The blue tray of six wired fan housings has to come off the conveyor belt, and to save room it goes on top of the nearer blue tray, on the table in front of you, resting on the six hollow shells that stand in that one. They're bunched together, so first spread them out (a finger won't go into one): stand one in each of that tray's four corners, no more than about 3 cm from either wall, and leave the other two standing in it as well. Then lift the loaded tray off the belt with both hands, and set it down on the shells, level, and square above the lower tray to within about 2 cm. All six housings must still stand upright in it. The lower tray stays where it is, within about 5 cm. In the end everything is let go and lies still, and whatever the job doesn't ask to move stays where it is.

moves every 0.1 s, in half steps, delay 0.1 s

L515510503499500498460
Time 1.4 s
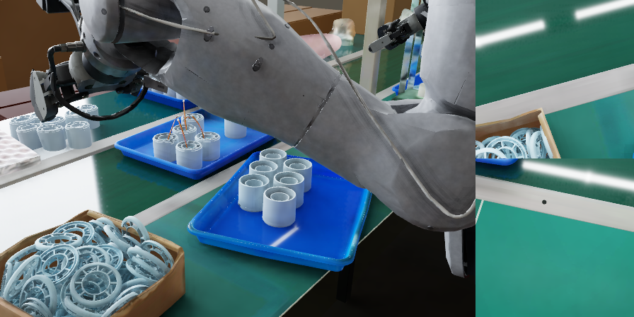C524 R574554533425558532542503591121e661543448 L447550414453559566582501557121e544545353

L530518509499500498460
L549530515495502496466
L560536519494502495485e546500484
L554532517496502495495e541498481
L555534515492504493500
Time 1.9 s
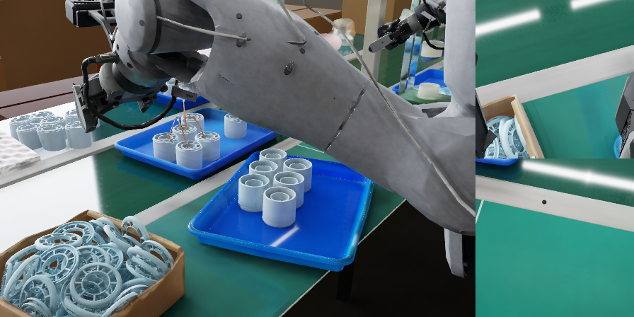C524 R574554533425558532542503591121e661543448 L454555416454562564582501557075e551545352

L561536516489504493500
L551528516492504493500
L552530515488504491500
L558534516484504489500
L546526517491504492500e508496484
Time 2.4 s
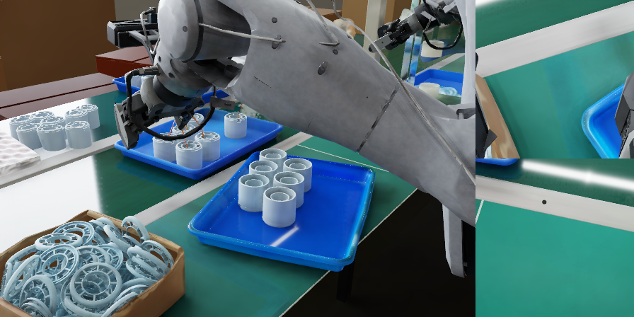C524 R574554533425558532542503591121e661543448 L467563419460569560584501555075e559545351

L545526516487506490500e495498484
L555534513477508487500
L540520512485506491500
L538518516485506491500
L551528516477506487500e475502497
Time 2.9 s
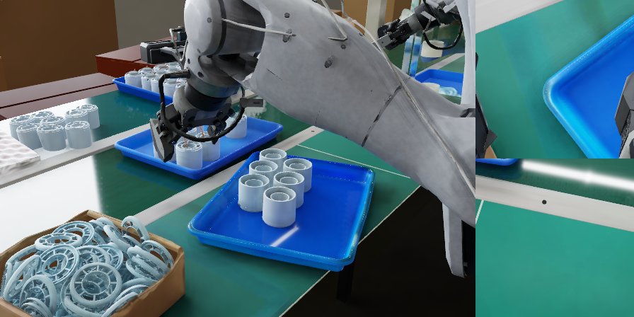C524 R574554533425558532542503591121e661543448 L480571422470582549586501551075e558544349

L558530523477508487500e468502495
L554532517476510488500
L551530516477508487500
L544532504474512492500
L543528507477512493500
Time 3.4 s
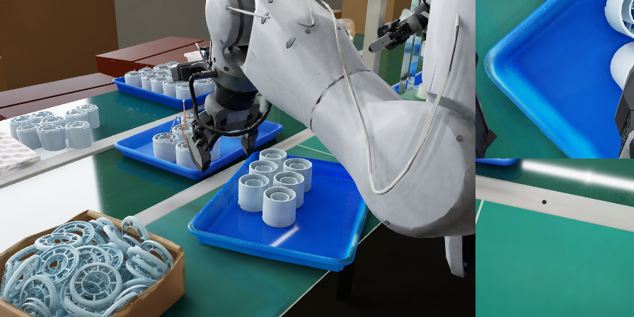C524 R574554533425558532542503591121e661543448 L493577427483592535588498548075e540542340

L540528509478510494500e373442500
L535524509479510496500e392448518
L532522508481510495500
L530520509484506495500
L529520508485504494500
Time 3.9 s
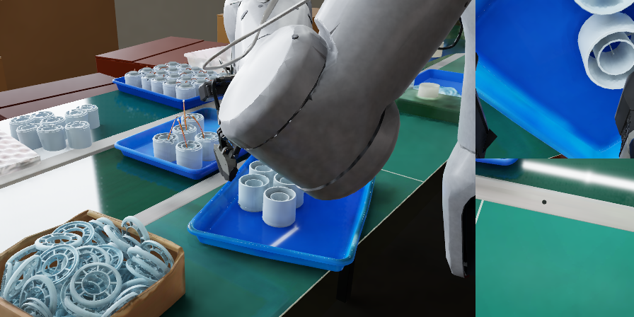C524 R574554533425558532542503591121e661543448 L505585429493598517591499541075e511529341

L525516506486506495500e451470538
L522516506488506497500e458472540
L518514506489504499500
L518512506490502497500
L515506506493502498500e480484523
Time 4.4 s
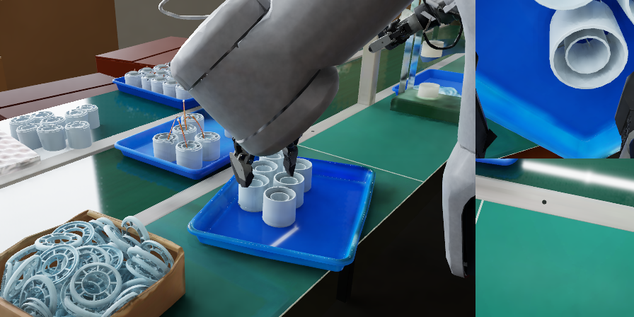C524 R574554533425558532542503591121e661543448 L511588431497600507592500539075e502523349

L511506504e479480519
L506506505497502500500
L507508499494502499500
L510506503496502498500
L512506503496502498500e482480522
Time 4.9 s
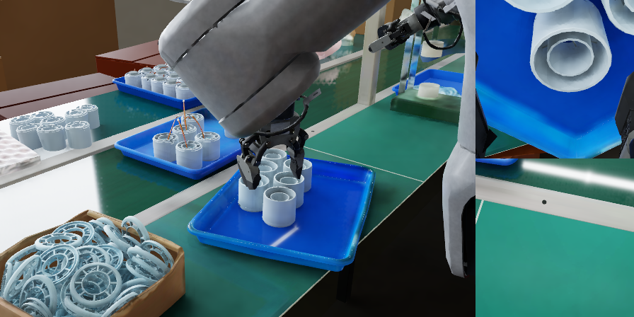C524 R574554533425558532542503591121e661543448 L514590432499600502593500538075e499521354

L510506503e476472521
L498502501
hold
hold
hold
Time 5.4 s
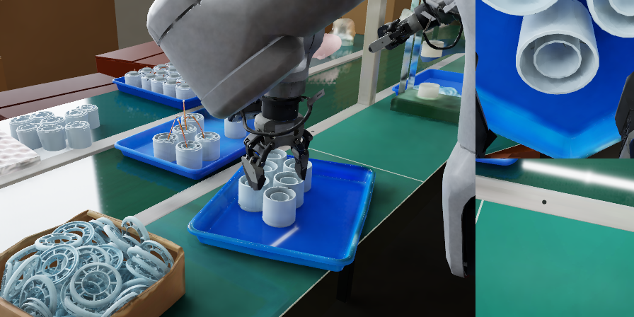C524 R574554533425558532542503591121e661543448 L516591432500600501593500537075e496518357

hold
L503514498
L505526496
L508542494
L509552495e500500510
L508550494e495496514
L499538496
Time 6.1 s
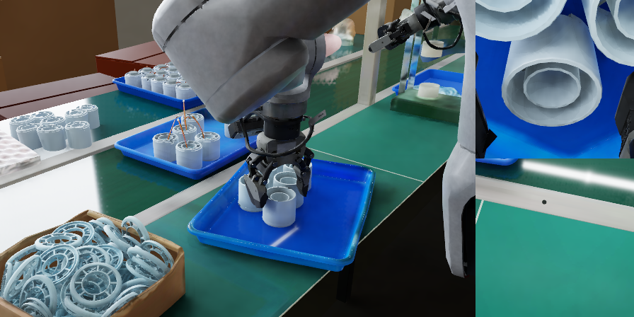C524 R574554533425558532542503591121e661543448 L517600431500600501593499537075e497519358

L500524500
L503516500
L506508501499502498469
L504502499499502498469e492490509
L504500499499500498481e492490509
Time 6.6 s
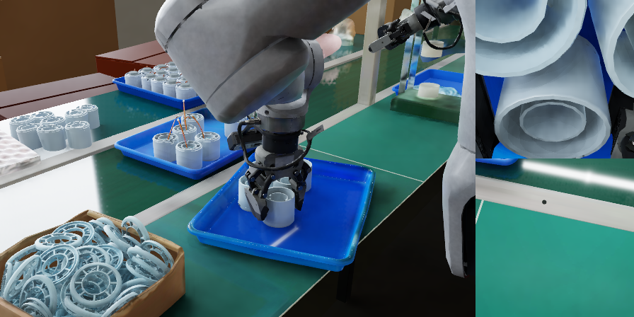C524 R574554533425558532542503591121e661543448 L517604431500600500593500537062e497519359

L497500500498500501484
L504488492500500500484
L511474484500500500484
L516470472500512500490
L521472461500524500490
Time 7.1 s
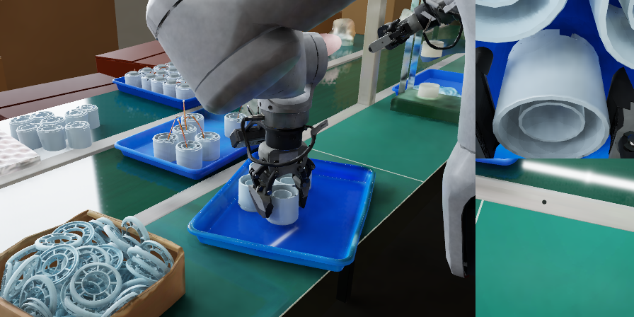C524 R574554533425558532542503591121e661543448 L518601429500600500593500536061e495517357

L524486453500532500490
L526496452500536500490
L528500451500538500490e484470479
L526500452500538500490e484468482
L524500449500538500490
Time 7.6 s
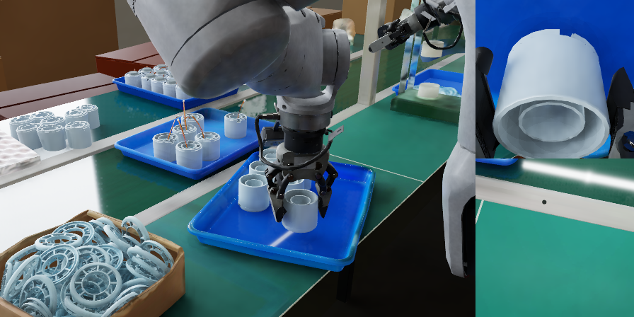C524 R574554533425558532542503591121e661543448 L524599417500600500600500506061e492511351

L525500450500538500490
L526506455500532500490
L523512462500528500490
L513520475499516498490
L507526489
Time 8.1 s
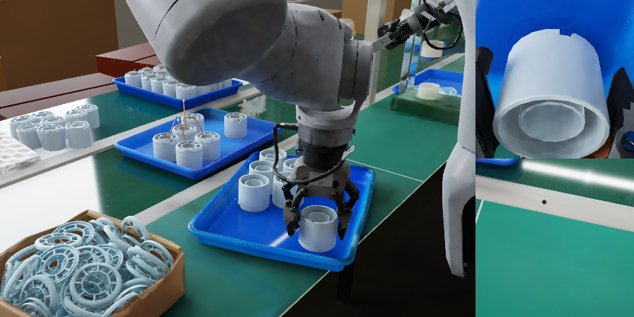C524 R574554533425558532542503591121e661543448 L529601407500600500597500478061e491507346

L502522496
L504514499
L504508499500500500514
L503502500500500500507
Le496496508
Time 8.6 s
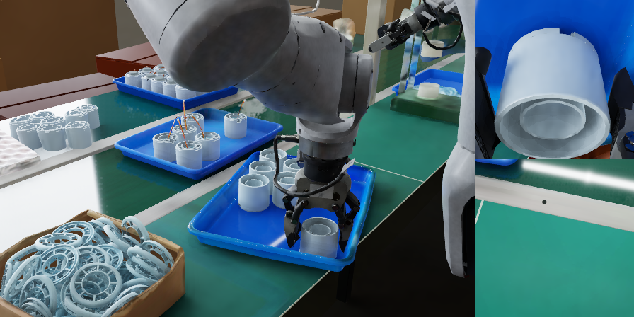C524 R574554533425558532542503591121e661543448 L529604406500600500597500477066e491508346

Le496496508
L501484502
L503466500
L501442502
L498426504
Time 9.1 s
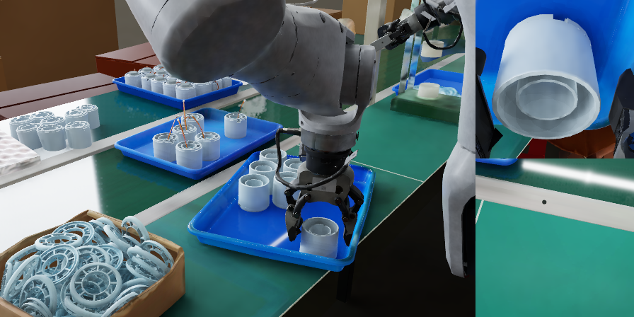C524 R574554533425558532542503591121e661543448 L530600405501600499597499477067e490506346

L490438520501504502505
L481454535501506502505
L472478549503508500500
L464496558503508500500
L464502558501510502500e488488550
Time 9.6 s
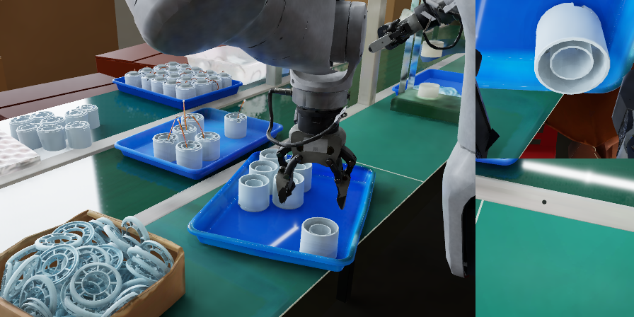C524 R574554533425558532542503591121e661543448 L527589410501600499596499473072e488502348

L467502559501514502500e488484553
L466502554501516502500
L468504550500516500500
L471504548500516500500
L473502546501514502500
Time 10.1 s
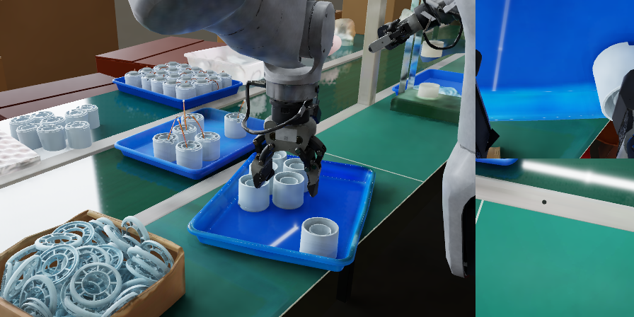C524 R574554533425558532542503591121e661543448 L518590425501600499592499460072e486500360

L475502542501512502500
L476500541502512499500e495484536
L479500539502512499500e497484535
L477502536500512503500
L483504531498510501500
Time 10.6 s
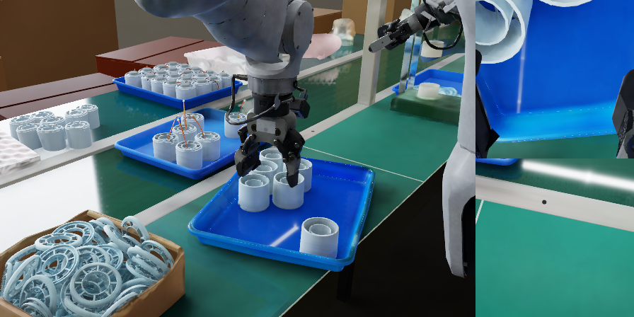C524 R574554533425558532542503591121e661543448 L512591434501600500587499451072e485498367

L484502528500508500500
L485500527503508500500
L488500524501508502500
L494500515
L494500512
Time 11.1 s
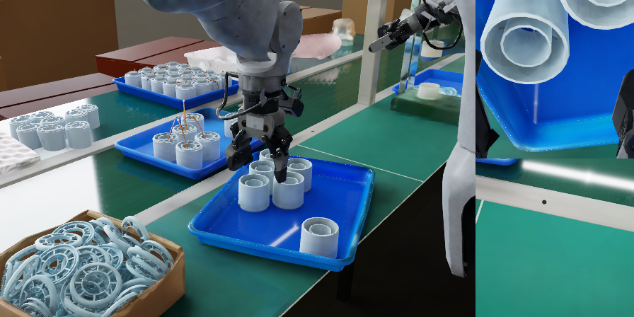C524 R574554533425558532542503591121e661543448 L508591440500600500583500444072e486498373

L493500513500504500500e499488516
L495500514e499486516
L493500511500504500500
L495500509
L495500509
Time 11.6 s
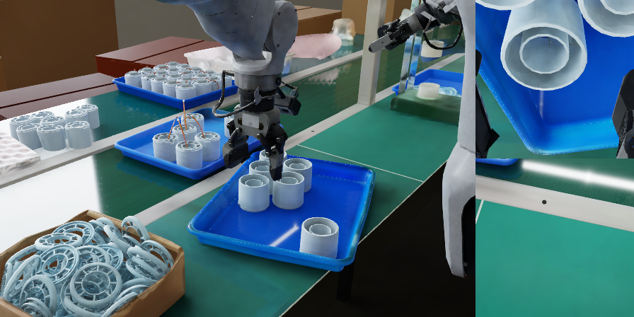C524 R574554533425558532542503591121e661543448 L507592443500600500581500442072e486496376

L499500508500504500500
L501500507
L501500504
hold
hold
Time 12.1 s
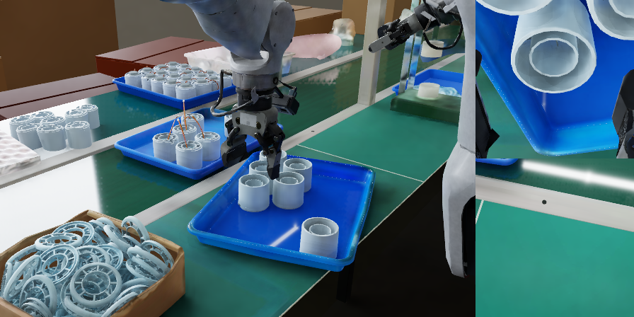C524 R574554533425558532542503591121e661543448 L506592444500600499581500441072e486496377

hold
L500512500
L499522498
L501540494
L502550496
L504546495
L504536495
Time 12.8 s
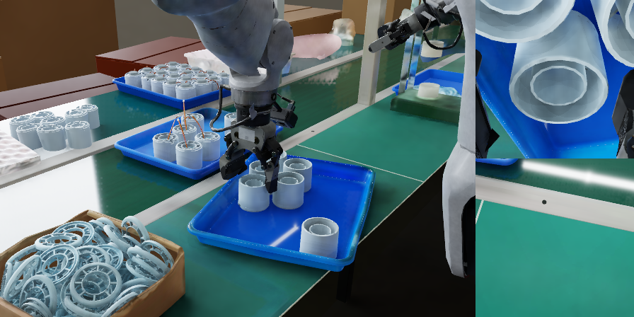C524 R574554533425558532542503591121e661543448 L505599445500600500580500440072e488499378

L503524498
L503516498
L503506498500500500472
L503502498500500500472
L502502499500500500483
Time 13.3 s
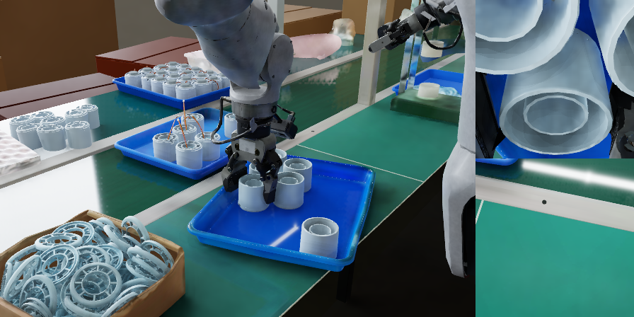C524 R574554533425558532542503591121e661543448 L506604444500600500580500440062e489501379

L500502497499498498487
L497488490499498498487
L494474482500500500487
L483470465500488500490
L475472451500476500490e485494435
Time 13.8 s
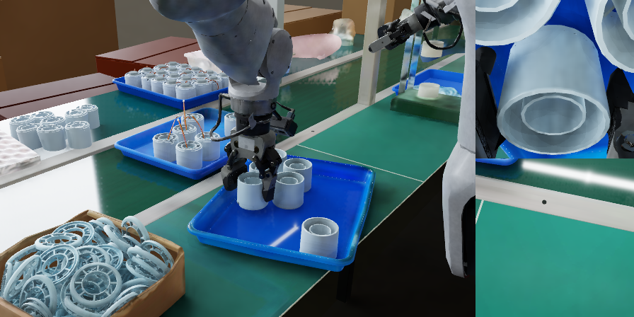C524 R574554533425558532542503591121e661543448 L505601442500600499580499440058e488500377

L469484441500468500490e491500426
L475496438502464499490
L475502436500462500490
L475502436500462500490
L479508448500468497490
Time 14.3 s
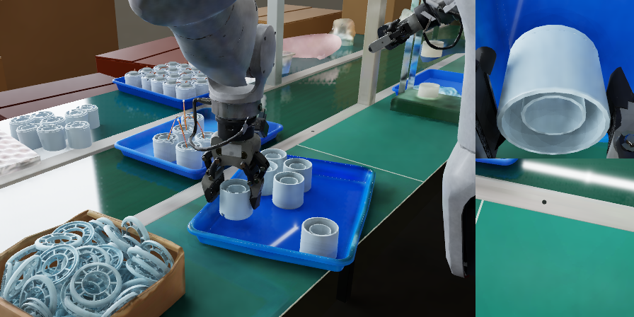C524 R574554533425558532542503591121e661543448 L498598428499600500594500466058e485499361

L482514458499474498490
L492520476500486500490
L500526490e508518491
L499522496
L502514499
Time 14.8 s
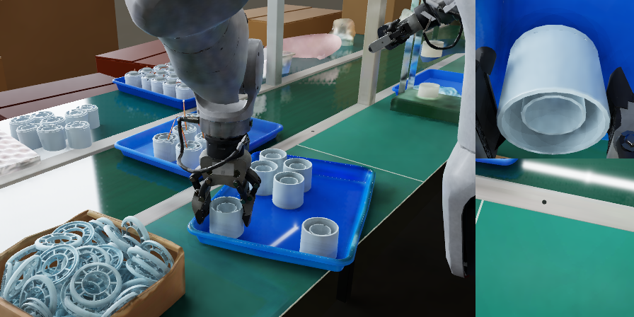C524 R574554533425558532542503591121e661543448 L495603419500600500599500483058e486500353

L501504502500500500514
L503500500500500500510
L503500500500500500507
hold
L500484500
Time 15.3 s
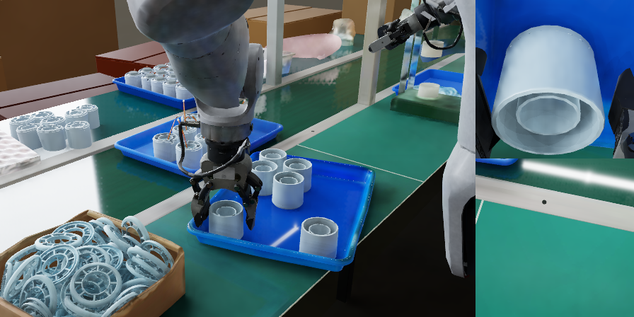C524 R574554533425558532542503591121e661543448 L495604419500600500599500483067e486500353

L500466500
L497442502
L497428502500498500500
L507438515503494500507
L517452525503492500507
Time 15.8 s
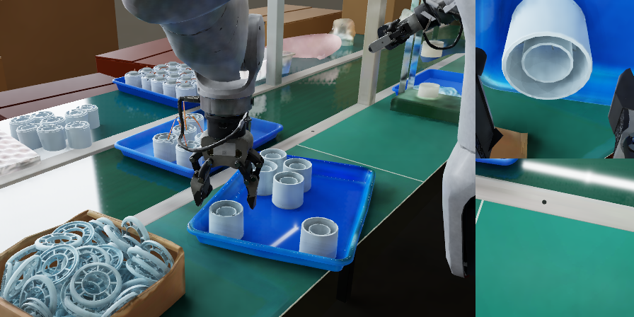C524 R574554533425558532542503591121e661543448 L495592419500600499599500484068e485497351

L531476534500490500500
L540494545500486500500
L546504546502484499500
L542508541502480499500
L541506536499478498500
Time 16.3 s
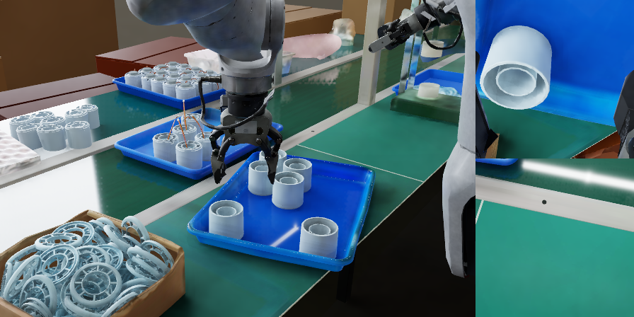C524 R574554533425558532542503591121e661543448 L504589429500600500600500498073e485499358

L540506535499478498500
L536506533500480500500
L533506530500480500500
L531504529500482497500e505504536
L529504528500484497500e504500535
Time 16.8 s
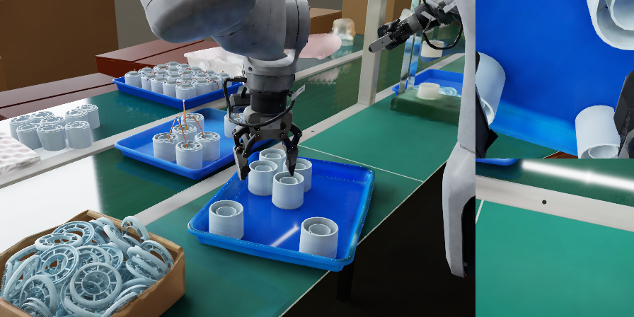C524 R574554533425558532542503591121e661543448 L512590437499600500599501516073e487503366

L521504524498486501500
L524504522500486500500
L523504520500488500500
L521504517499490498500
L513502510499494498500
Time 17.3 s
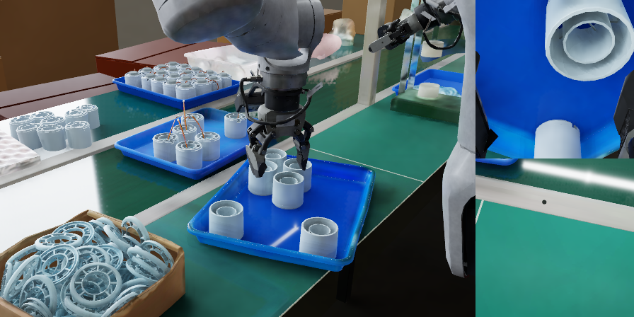C524 R574554533425558532542503591121e661543448 L518591443500600500596500530073e489505374

L511500507500494500500
L512500509500492500500e500494513
L512502509e501494514
L506502508500496500500
L507502509
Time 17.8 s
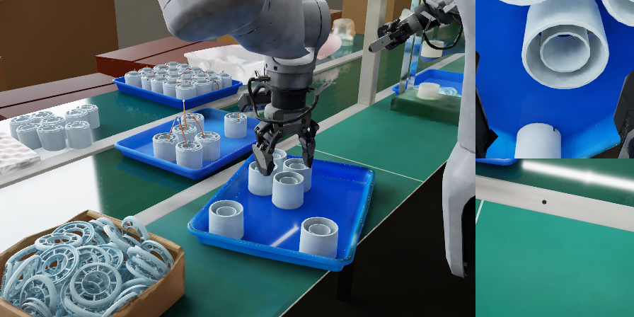C524 R574554533425558532542503591121e661543448 L521591446500600500594500534073e490505378

L509502508500496500500
L506500505
L504500502
hold
hold
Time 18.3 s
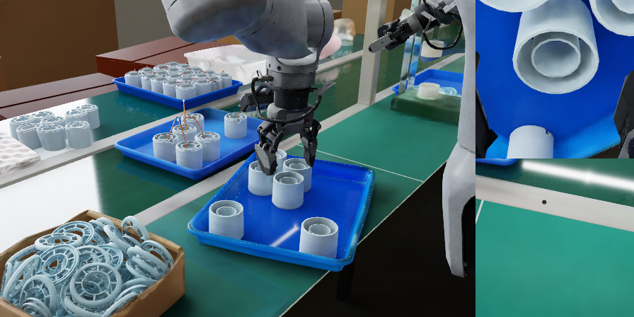C524 R574554533425558532542503591121e661543448 L522592447500600500593500536073e491506379

hold
L503512500
L503524500
L502538499
L500548497
L502546496
L504538495
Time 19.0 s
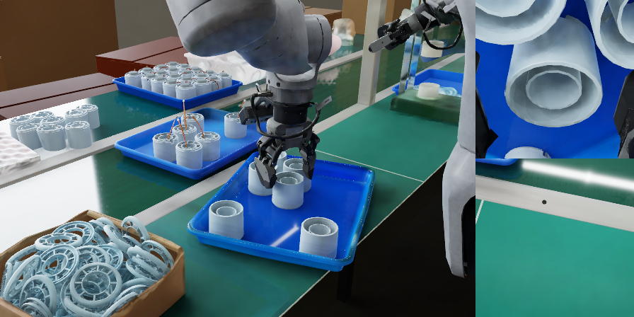C524 R574554533425558532542503591121e661543448 L522599448500600500593500537073e493509379

L502524496
L502514496
L502506499500500500471
L502504499500500500471
L502502499500500500481
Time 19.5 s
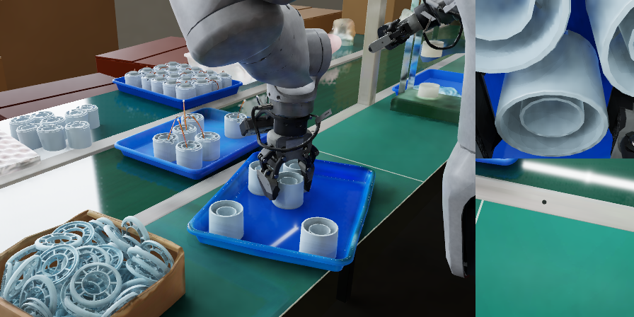C524 R574554533425558532542503591121e661543448 L522604447500600500593500537063e494512380

L500502500500502500486
L512488496500502500486
L521476491500500500486
L540470486499502498490e499504493
L552472482500504500490e504506495
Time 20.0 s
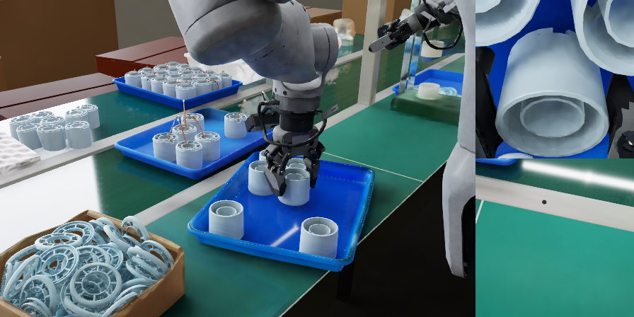C524 R574554533425558532542503591121e661543448 L526601446500600500593500537059e494511380

L563484484502514499490
L564494481499522498490
L559500492499530498490
L556500507500538500490
L543500522500540500490
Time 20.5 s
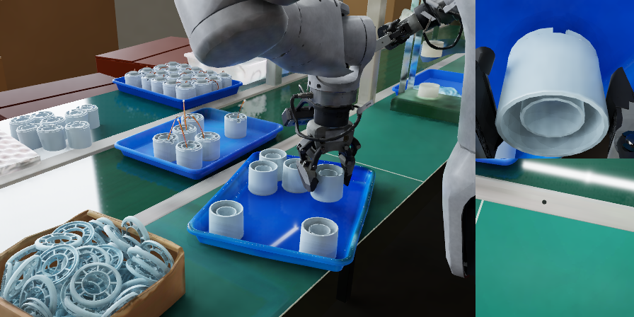C524 R574554533425558532542503591121e661543448 L540598443501600500598499520059e496512383

L533502533500540500490
L521502540500534503490
L518502539500532503490
L514502537501526502490
L511502534500522503490
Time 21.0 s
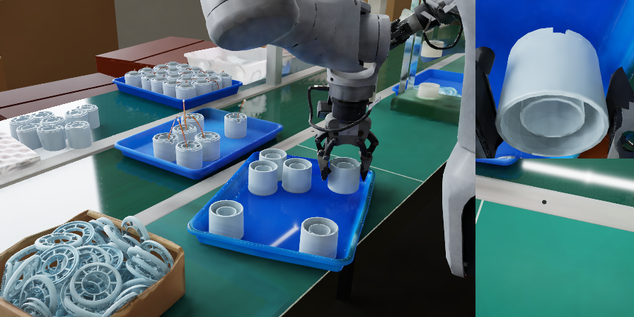C524 R574554533425558532542503591121e661543448 L548598452501600500599499488059e501510395

L512502531498518501490
L511502530500516500490e515482536
L507506525500510500490e515484532
L502508522500506503490
L501506512
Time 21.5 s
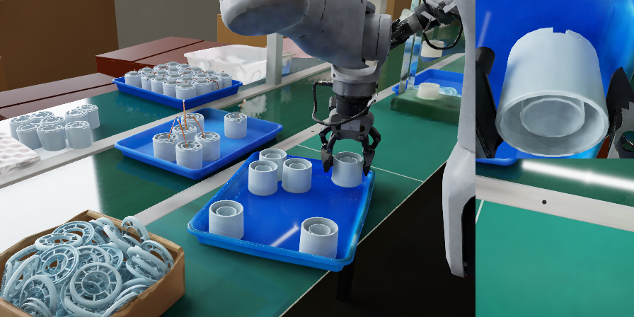C524 R574554533425558532542503591121e661543448 L551599459501600500597499475059e505508403

L502508506
L504512505
L504514502
L503514500
L500514500
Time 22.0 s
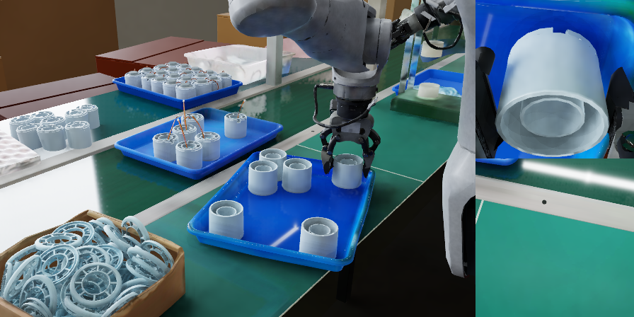C524 R574554533425558532542503591121e661543448 L552601462500600500597500474059e507509405

L500510500e503494508
L502508499e501492507
L497506500
L497504500
hold
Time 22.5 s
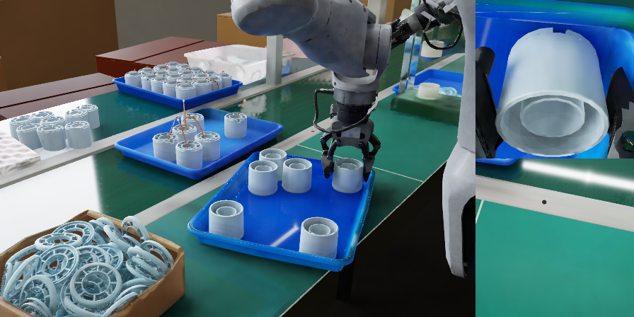C524 R574554533425558532542503591121e661543448 L552604462500600500596499474059e508509406

hold
hold
L499502498500502500514
L499500498500500500509
L499500498500500500505
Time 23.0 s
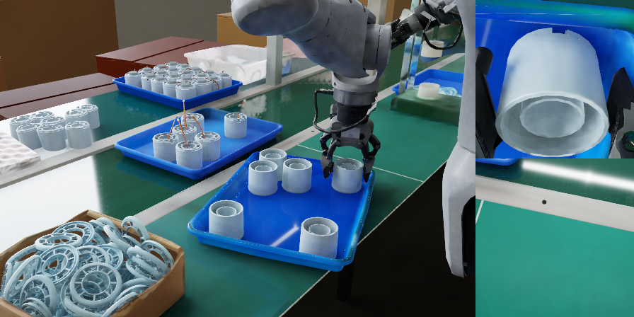C524 R574554533425558532542503591121e661543448 L552604462500600500596500473064e508508406

hold
L499482498
L499466498
L497444502
L497430502
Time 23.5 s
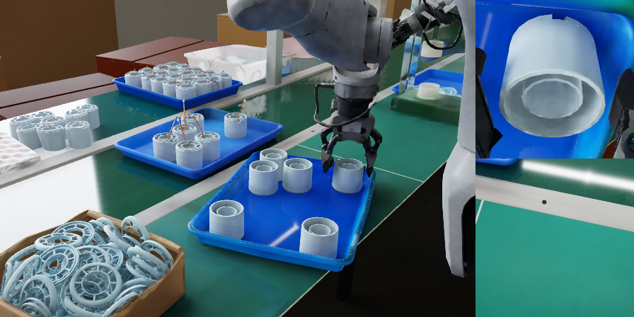C524 R574554533425558532542503591121e661543448 L552601462500600499596499473067e507507406

L496436505
L475452504504496499469
L450460501504492499469
L430474498503490498481e459466466
L427486501505490496500e462472464
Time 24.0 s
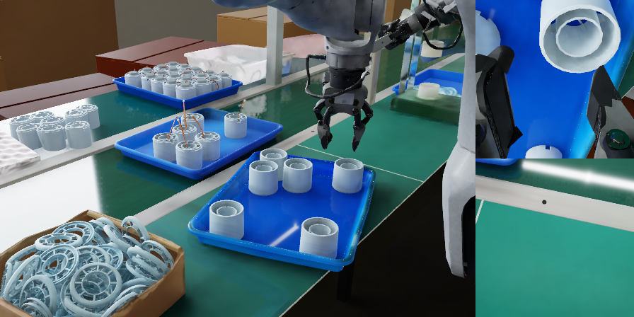C524 R574554533425558532542503591121e661543449 L546587462502600501597499477039e500500402

L426494499506490498500
R490506503500500500460 L429494497506488498500
R478512507500500500460 L428492498508484497500
R475512507498500501460 L436494499508486497500
R461520512497500500460 L436494499509484495500
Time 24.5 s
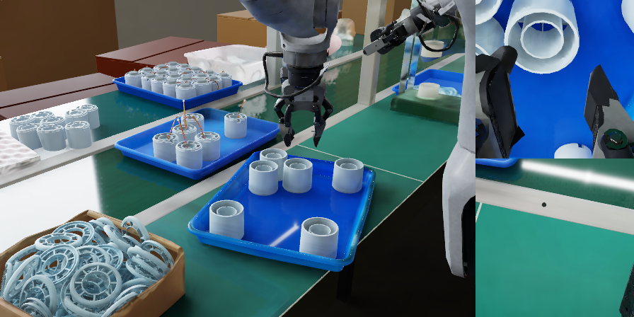C524 R572556534425558532542503591089e660543449 L530585461504600506599497486037e492496393

R446530519499502498460 L433494499511480494500
R448526515497500500474 L442496497509482495500
R447526513496500501489 L442496497509480495500
R442532520496502498500 L435494498514474495500
R451522512 L445496497510478497500
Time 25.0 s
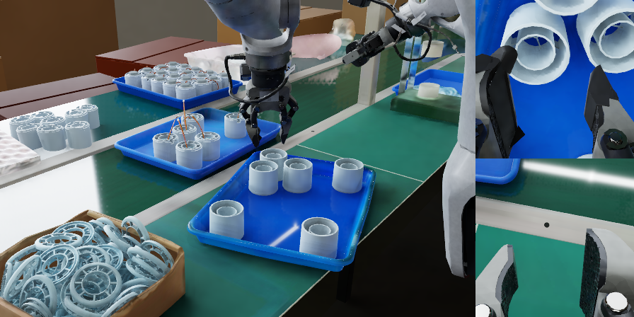C524 R560563538427560532543505590037e651547456 L513584462506598517600493504037e487496381

R451522512494502499500 L448498498510478497500
R446530519493504498500 L437496504515474496500
R456522512 L448498498510480497500e499516460
R454520513493502498500 L448500502512478499500e503520465
R445530517489506496500 L441502508516470498500
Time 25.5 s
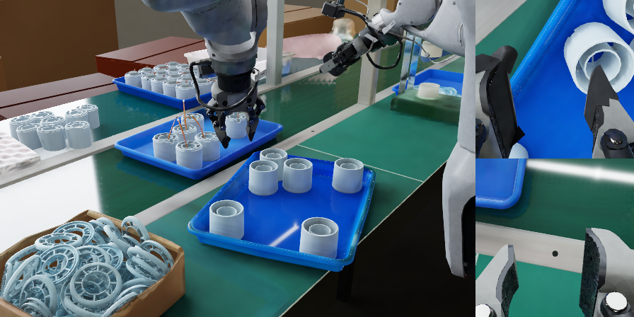C524 R550569541428562531545508589036e643549462 L500583462504596528597490521037e485497371

R459518509493502498500 L454504500509480498500
R461518508493502498500 L460504504509482498500
R454528516491504495500 L447504513514474499500
R443528514489504496500 L433508514516468501500
R444526516490504497500 L439512517514470502500
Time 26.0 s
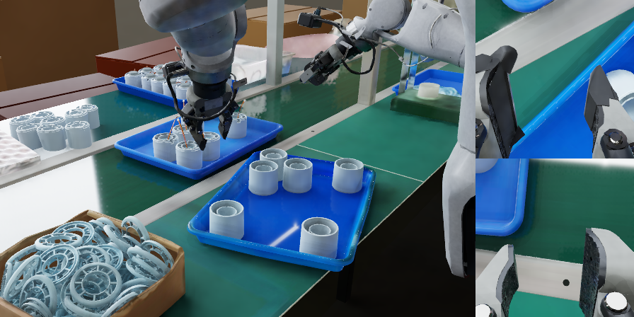C524 R538577546432568528549513586036e631549468 L486584465497591541590485542037e486502365

R445526515490504497500 L446512519514472502500
R448524515490504497500 L452512522513474500500
R453522514492502499500 L457514523511476501500e518534506
R454522513492502499500 L458514525512476503500e520536510
R459522512492504496500 L467516523511478501500
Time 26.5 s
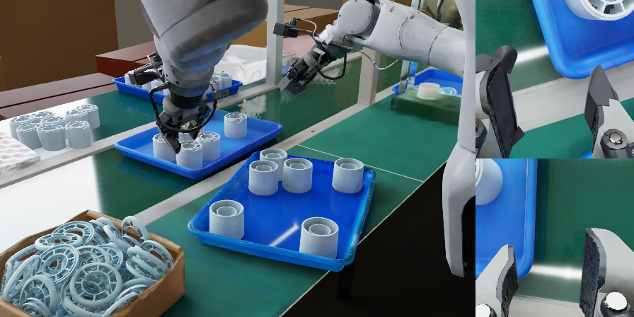C524 R526584550435572525553519583036e619547475 L472587471484585549578480560037e489508366

R459518512493502498500 L467514523510480503500
R460516511494502499500 L470512523510482503500
R465516510493502498500 L474512522508482501500
R468514507493502498500 L476512518507482502500
R469512509 L478512520507484502500
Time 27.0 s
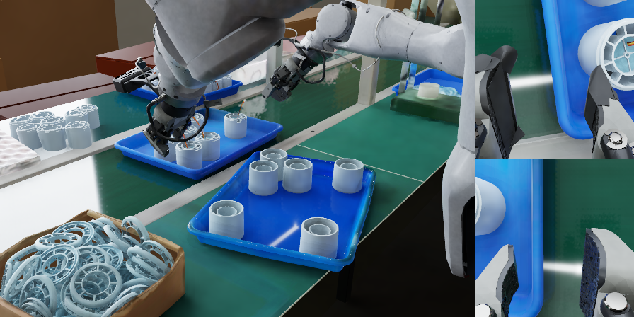C524 R517589552438575522555523580036e610543480 L464591477472580553567477571037e493514370

R473512508496502501500 L481512518504488502500
R478512504 L484508515504490502500
R485506504 L490504510503494500500
R487504503497500500500 L492506506503494500500
R487504503 L489504506503494500500
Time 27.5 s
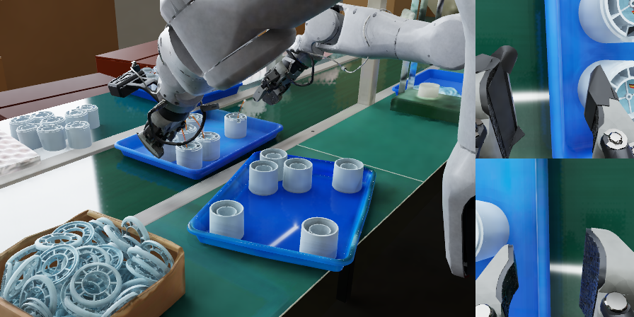C524 R512592554438576520556525579036e605540483 L460593481466578553561475575037e496516375

R487504503 L492504506503494500500
R488506501499500498500 L491502507
R488506501 L493504508501496502500
R490500503 L494502505
R493500501 L495502504
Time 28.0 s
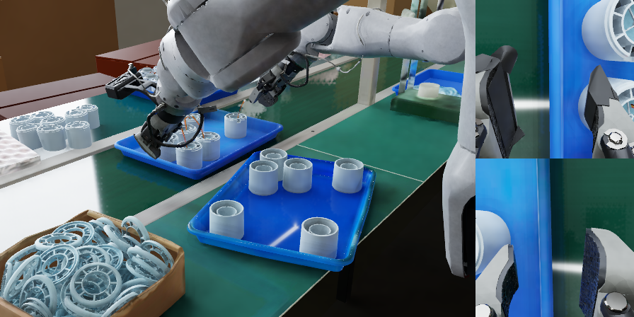C524 R509593555439577519557526578036e602538485 L458594483463576553558474577037e498517377

R493502501 L494502502500498500500
R494502499 L497500502
hold
hold
hold
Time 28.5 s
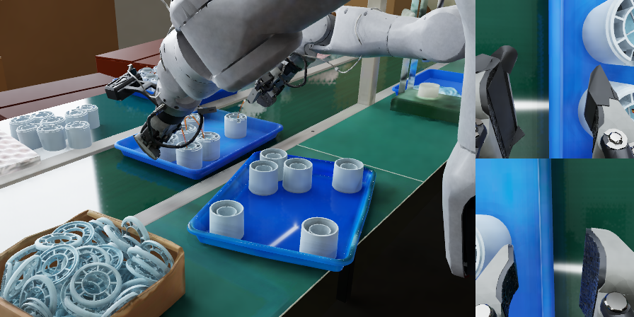C524 R509594555439577519557526578036e601537485 L457594483463576553557474578037e498518378

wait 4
R494510499497500500493 L499510506500500500489
R489520499497500500493 L499520511500500500489
R486526495500500500495 L500526513500500500493
R485528494 L501528512
R488528494 L503528510
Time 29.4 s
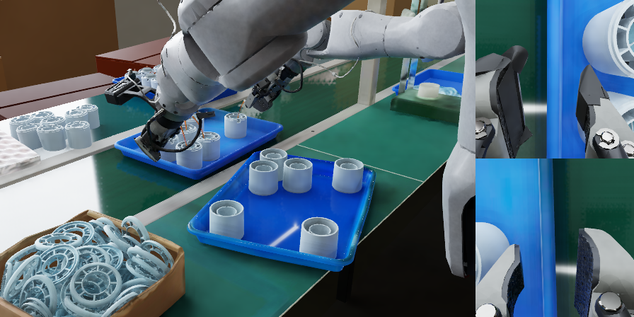C524 R506598555439576519557526578030e599536486 L456598485462576553557474578027e500519382

R490522497 L503526508
R495512496 L502518503
R495510496 L502516503
R494512499 L504514505
R496512498 L504514505
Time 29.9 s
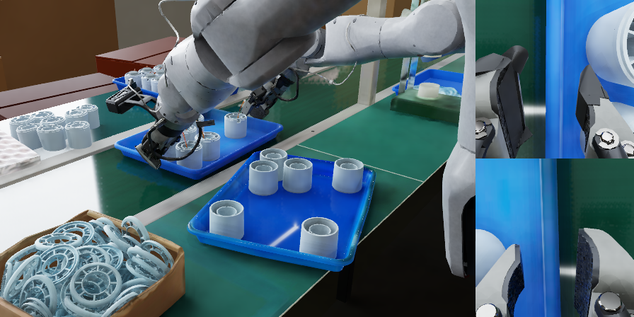C524 R504602554439577519557526578029e597534487 L456602487462576553557474578027e503520386

R496510498 L502514503
R496510498 L502514503
R497508500 L502510503
R497506500 L504508502
R497504500 L502506503
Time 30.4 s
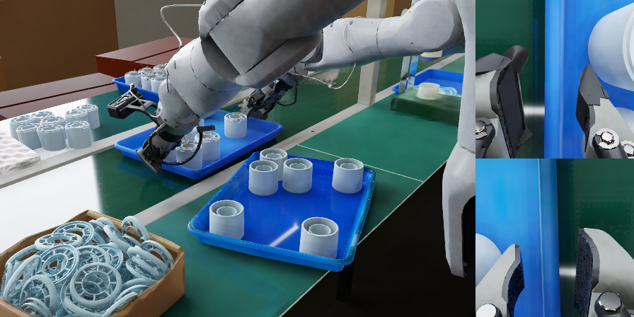C524 R504605554439577519557526578029e596533488 L456605488462576552557474578027e505520389

R499502498500500500471 L503504500500500500474
R499500498500500500471 L503502500500500500474
R500500500500500500483 L503502500500502500486
R499500498500500500490 L503502500500502500490
R499500498500500500490 L503502500500500500490
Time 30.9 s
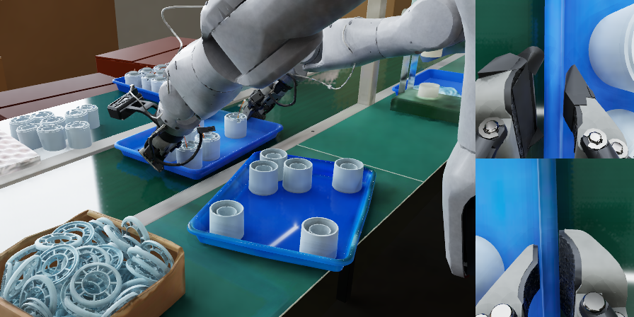C524 R503605554439577519557526578011e596533488 L456605488462576552557474578011e505520389

R499500498500500500490 L503502500500500500490
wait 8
R500490500 L503492500
R500482500 L503482500
R500470497 L503470498
R502460496501500504490 L503460498
R504438492502500506490 L505438494504502502490
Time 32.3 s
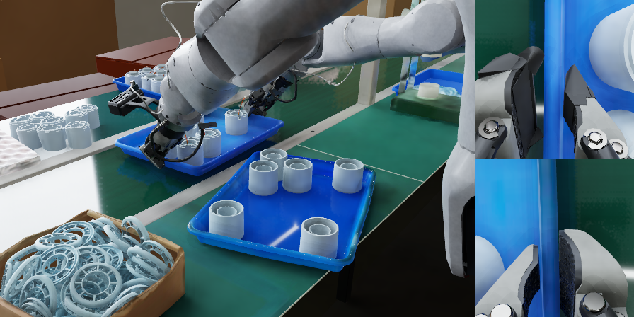C524 R504601553439577519557525578011e597535486 L457602487462577552556475579011e503519386

R509422488502500506490 L510420490505502504490
R513422475502500506490 L516420478505502504490
R521434466 L521428466
R526462452 L529456452
R529482447501498502490 L535476447503498500490e502512430
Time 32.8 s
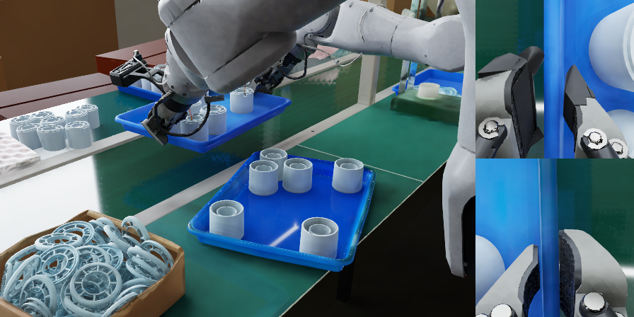C524 R507585546437575519556526579010e603541478 L461587480460575553557475578011e496517371

R529494452 L535490450e509518440
R526498455500496500490 L536494452502498499490
R524498453501494502490 L538492448502496499490
R524500453 L539494446502494499490
R522500453500492500490 L541494445503494500490
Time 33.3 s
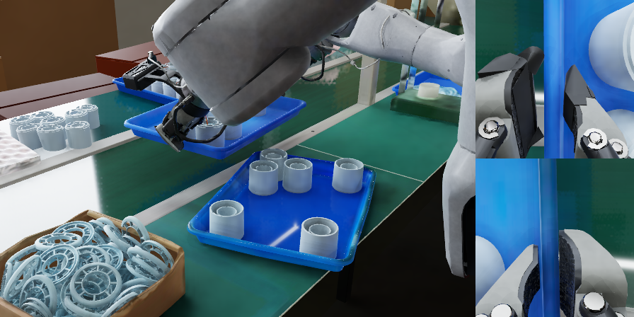C524 R513584535436575518553526580010e611546470 L469585467458575552554475580011e497519357

R520500454500490500490 L541494445503492500490
R518500458500490500490 L541496448502492499490
R518500455500492500490 L541494448502492499490
R517498454500490500490 L541494445503492500490e557534440
R516500459500492500490 L537494453503494500490e607570445
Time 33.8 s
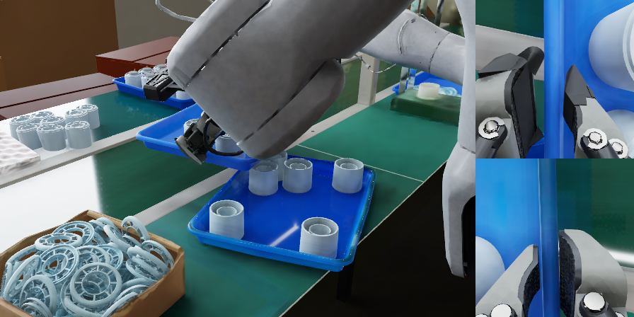C524 R519584523435575513547526584010e618549462 L480585451454574548548475584011e504523343

R518502458500492500490 L542500450500490497490e616564450
R519500452498490501490 L544498446503490498490
R515500461498492501490 L534498456503492498490
R516500459500494500490 L532496457502494499490e565510462
R519498452501492502490 L538494451502492499490
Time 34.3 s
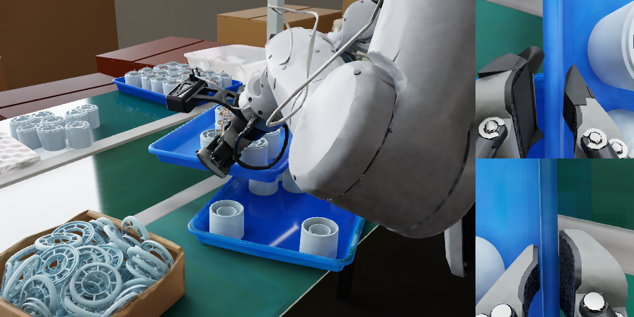C524 R523584512434575508541526587010e624550457 L489585438451574545542475587011e526533331

R516500465500494500490 L529498462
R515500463500496500490 L527496464502496499490
R517498454500494500490 L531492455501496502490e568492460
R524502446500494500490e542498480 L536496449e581488457
R525502448e544496478 L536498449502496499490
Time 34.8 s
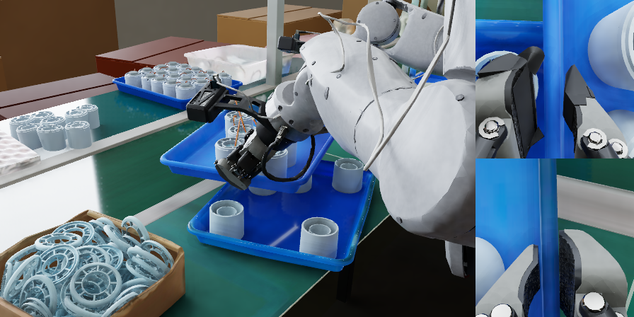C524 R527583502434575506537526589010e631550451 L497585426449574543538475589011e540532321

R525502450500496500490 L532496453
R524502453 L530496457
R523502454 L526498462e572476472
R522504457 L525498463e581476477
R521504458 L525500463
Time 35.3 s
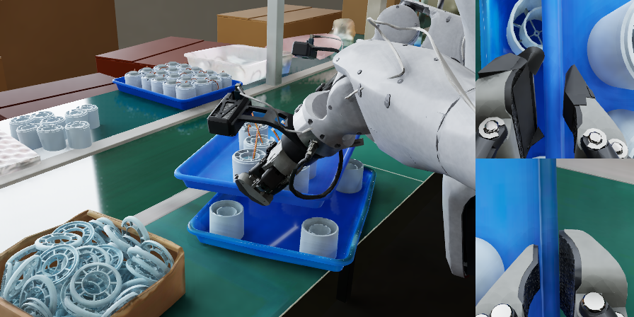C524 R534584491434575505536525590010e640549444 L505585415448574543537475589011e555526312

R518502461 L520498467
R517502464 L516498472e546474484
R517502466 L516498475e550474489
R514506469 L514502476
R510508474 L511504481
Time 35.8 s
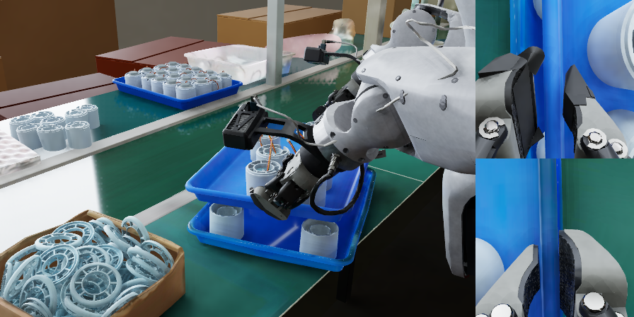C524 R538585483434575505536525590010e647546438 L510586406448575542537475589011e568520308

R505504484 L507502489
R504506489 L505504496e524496504
R503508490 L502506499e525498506
R503510490 L503508498
R501512492 L502508499
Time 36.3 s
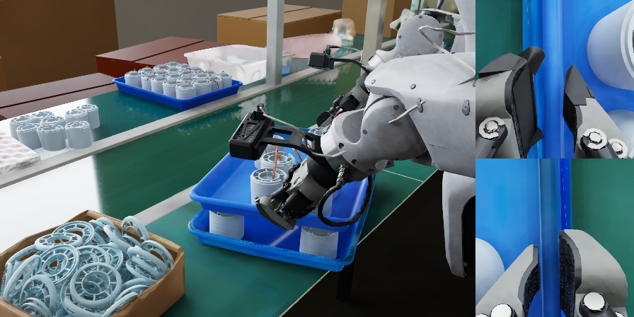C524 R540587480434575505536525590010e649545436 L511588404448574542537475589011e572517307

R499512493 L501508502
R501510494 L500506503
R500508497 L501504504
R502510496 L502506503
R502508496 L502504503
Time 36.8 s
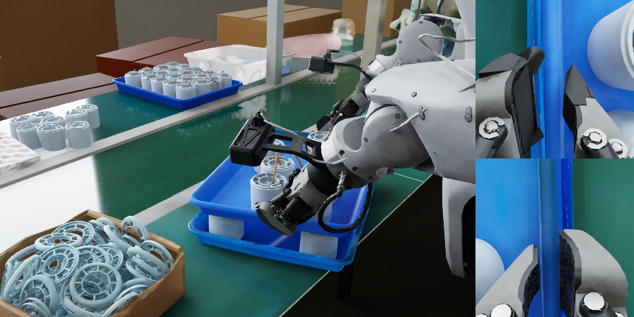C524 R540589480433574505536526590010e650545435 L511590403448574542537475590011e573517307

R502506496 L502504503
R502506496 L502502503
R502506496 L502502503
R502504496 L502502503
R502504496 L502502503
R502504496 L502502503
R502504496 L502502503
R502504496500498500519 L502502503502500499516
R502504496500498500519 L502502503502500499516
R502502496499498498515 L502500503500500500513
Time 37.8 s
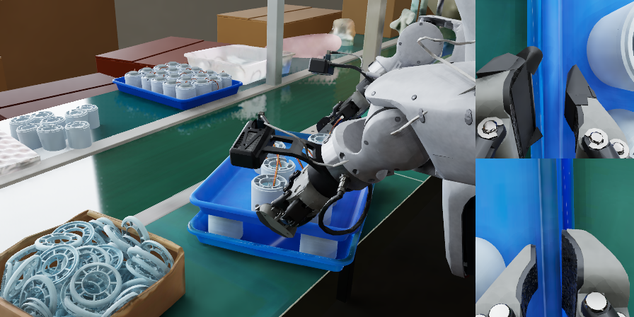C524 R540589479433574505536526590019e650545435 L511590403448574542536474590018e573517307

R503502500
R502488506 L497484500
R501472512 L492468496
R491448530 L474446490
R483434544 L459434484
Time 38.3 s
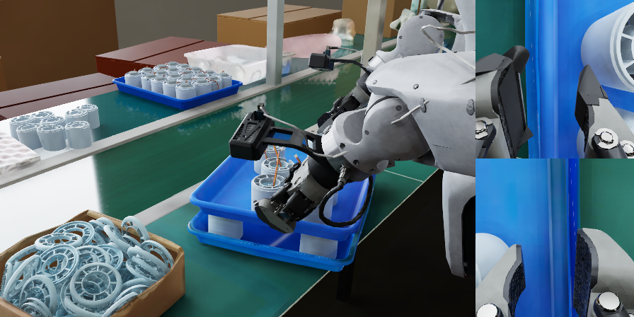C524 R540586479434575503535527590028e648545436 L511586403448574542536474590026e573516306

R475438550 L452438487
R477450546 L456452489e494496495
R483468534 L468468492e503500500
R490478523 L478478494
R497492512e500504520 L490490497
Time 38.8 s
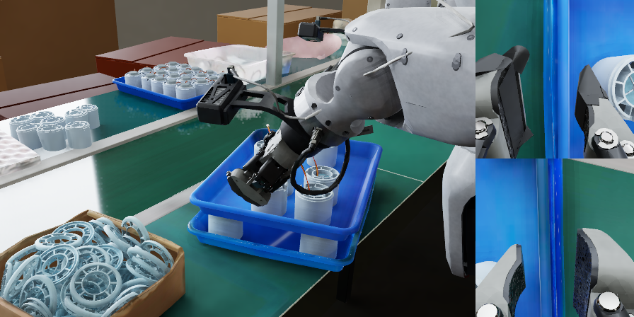C524 R535574487434575504535526590028e640548443 L502575400448574542536474590026e570514304

R501498507e507502515 L497494500
R502502506 L500496500
L500496500
hold
R502502503
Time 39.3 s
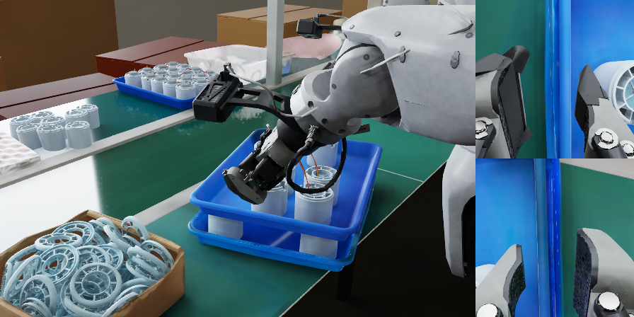C524 R535573489434575504535526590028e640549445 L501574399448574543536474590026e570514304

R502502503
hold
hold
hold
hold
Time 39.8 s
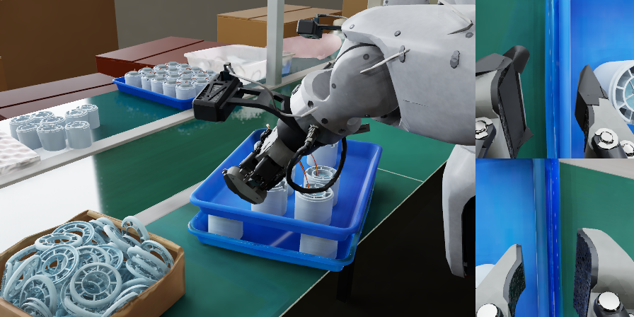C524 R535573489434575504535526590028e640549445 L501574400448574543536474589026e570514304

hold
hold
hold
hold
hold
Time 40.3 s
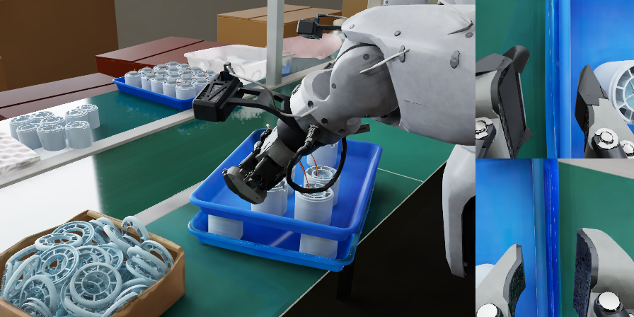C524 R535573489434575504535526590028e640549445 L501574400448574543536474589026e570514304

done
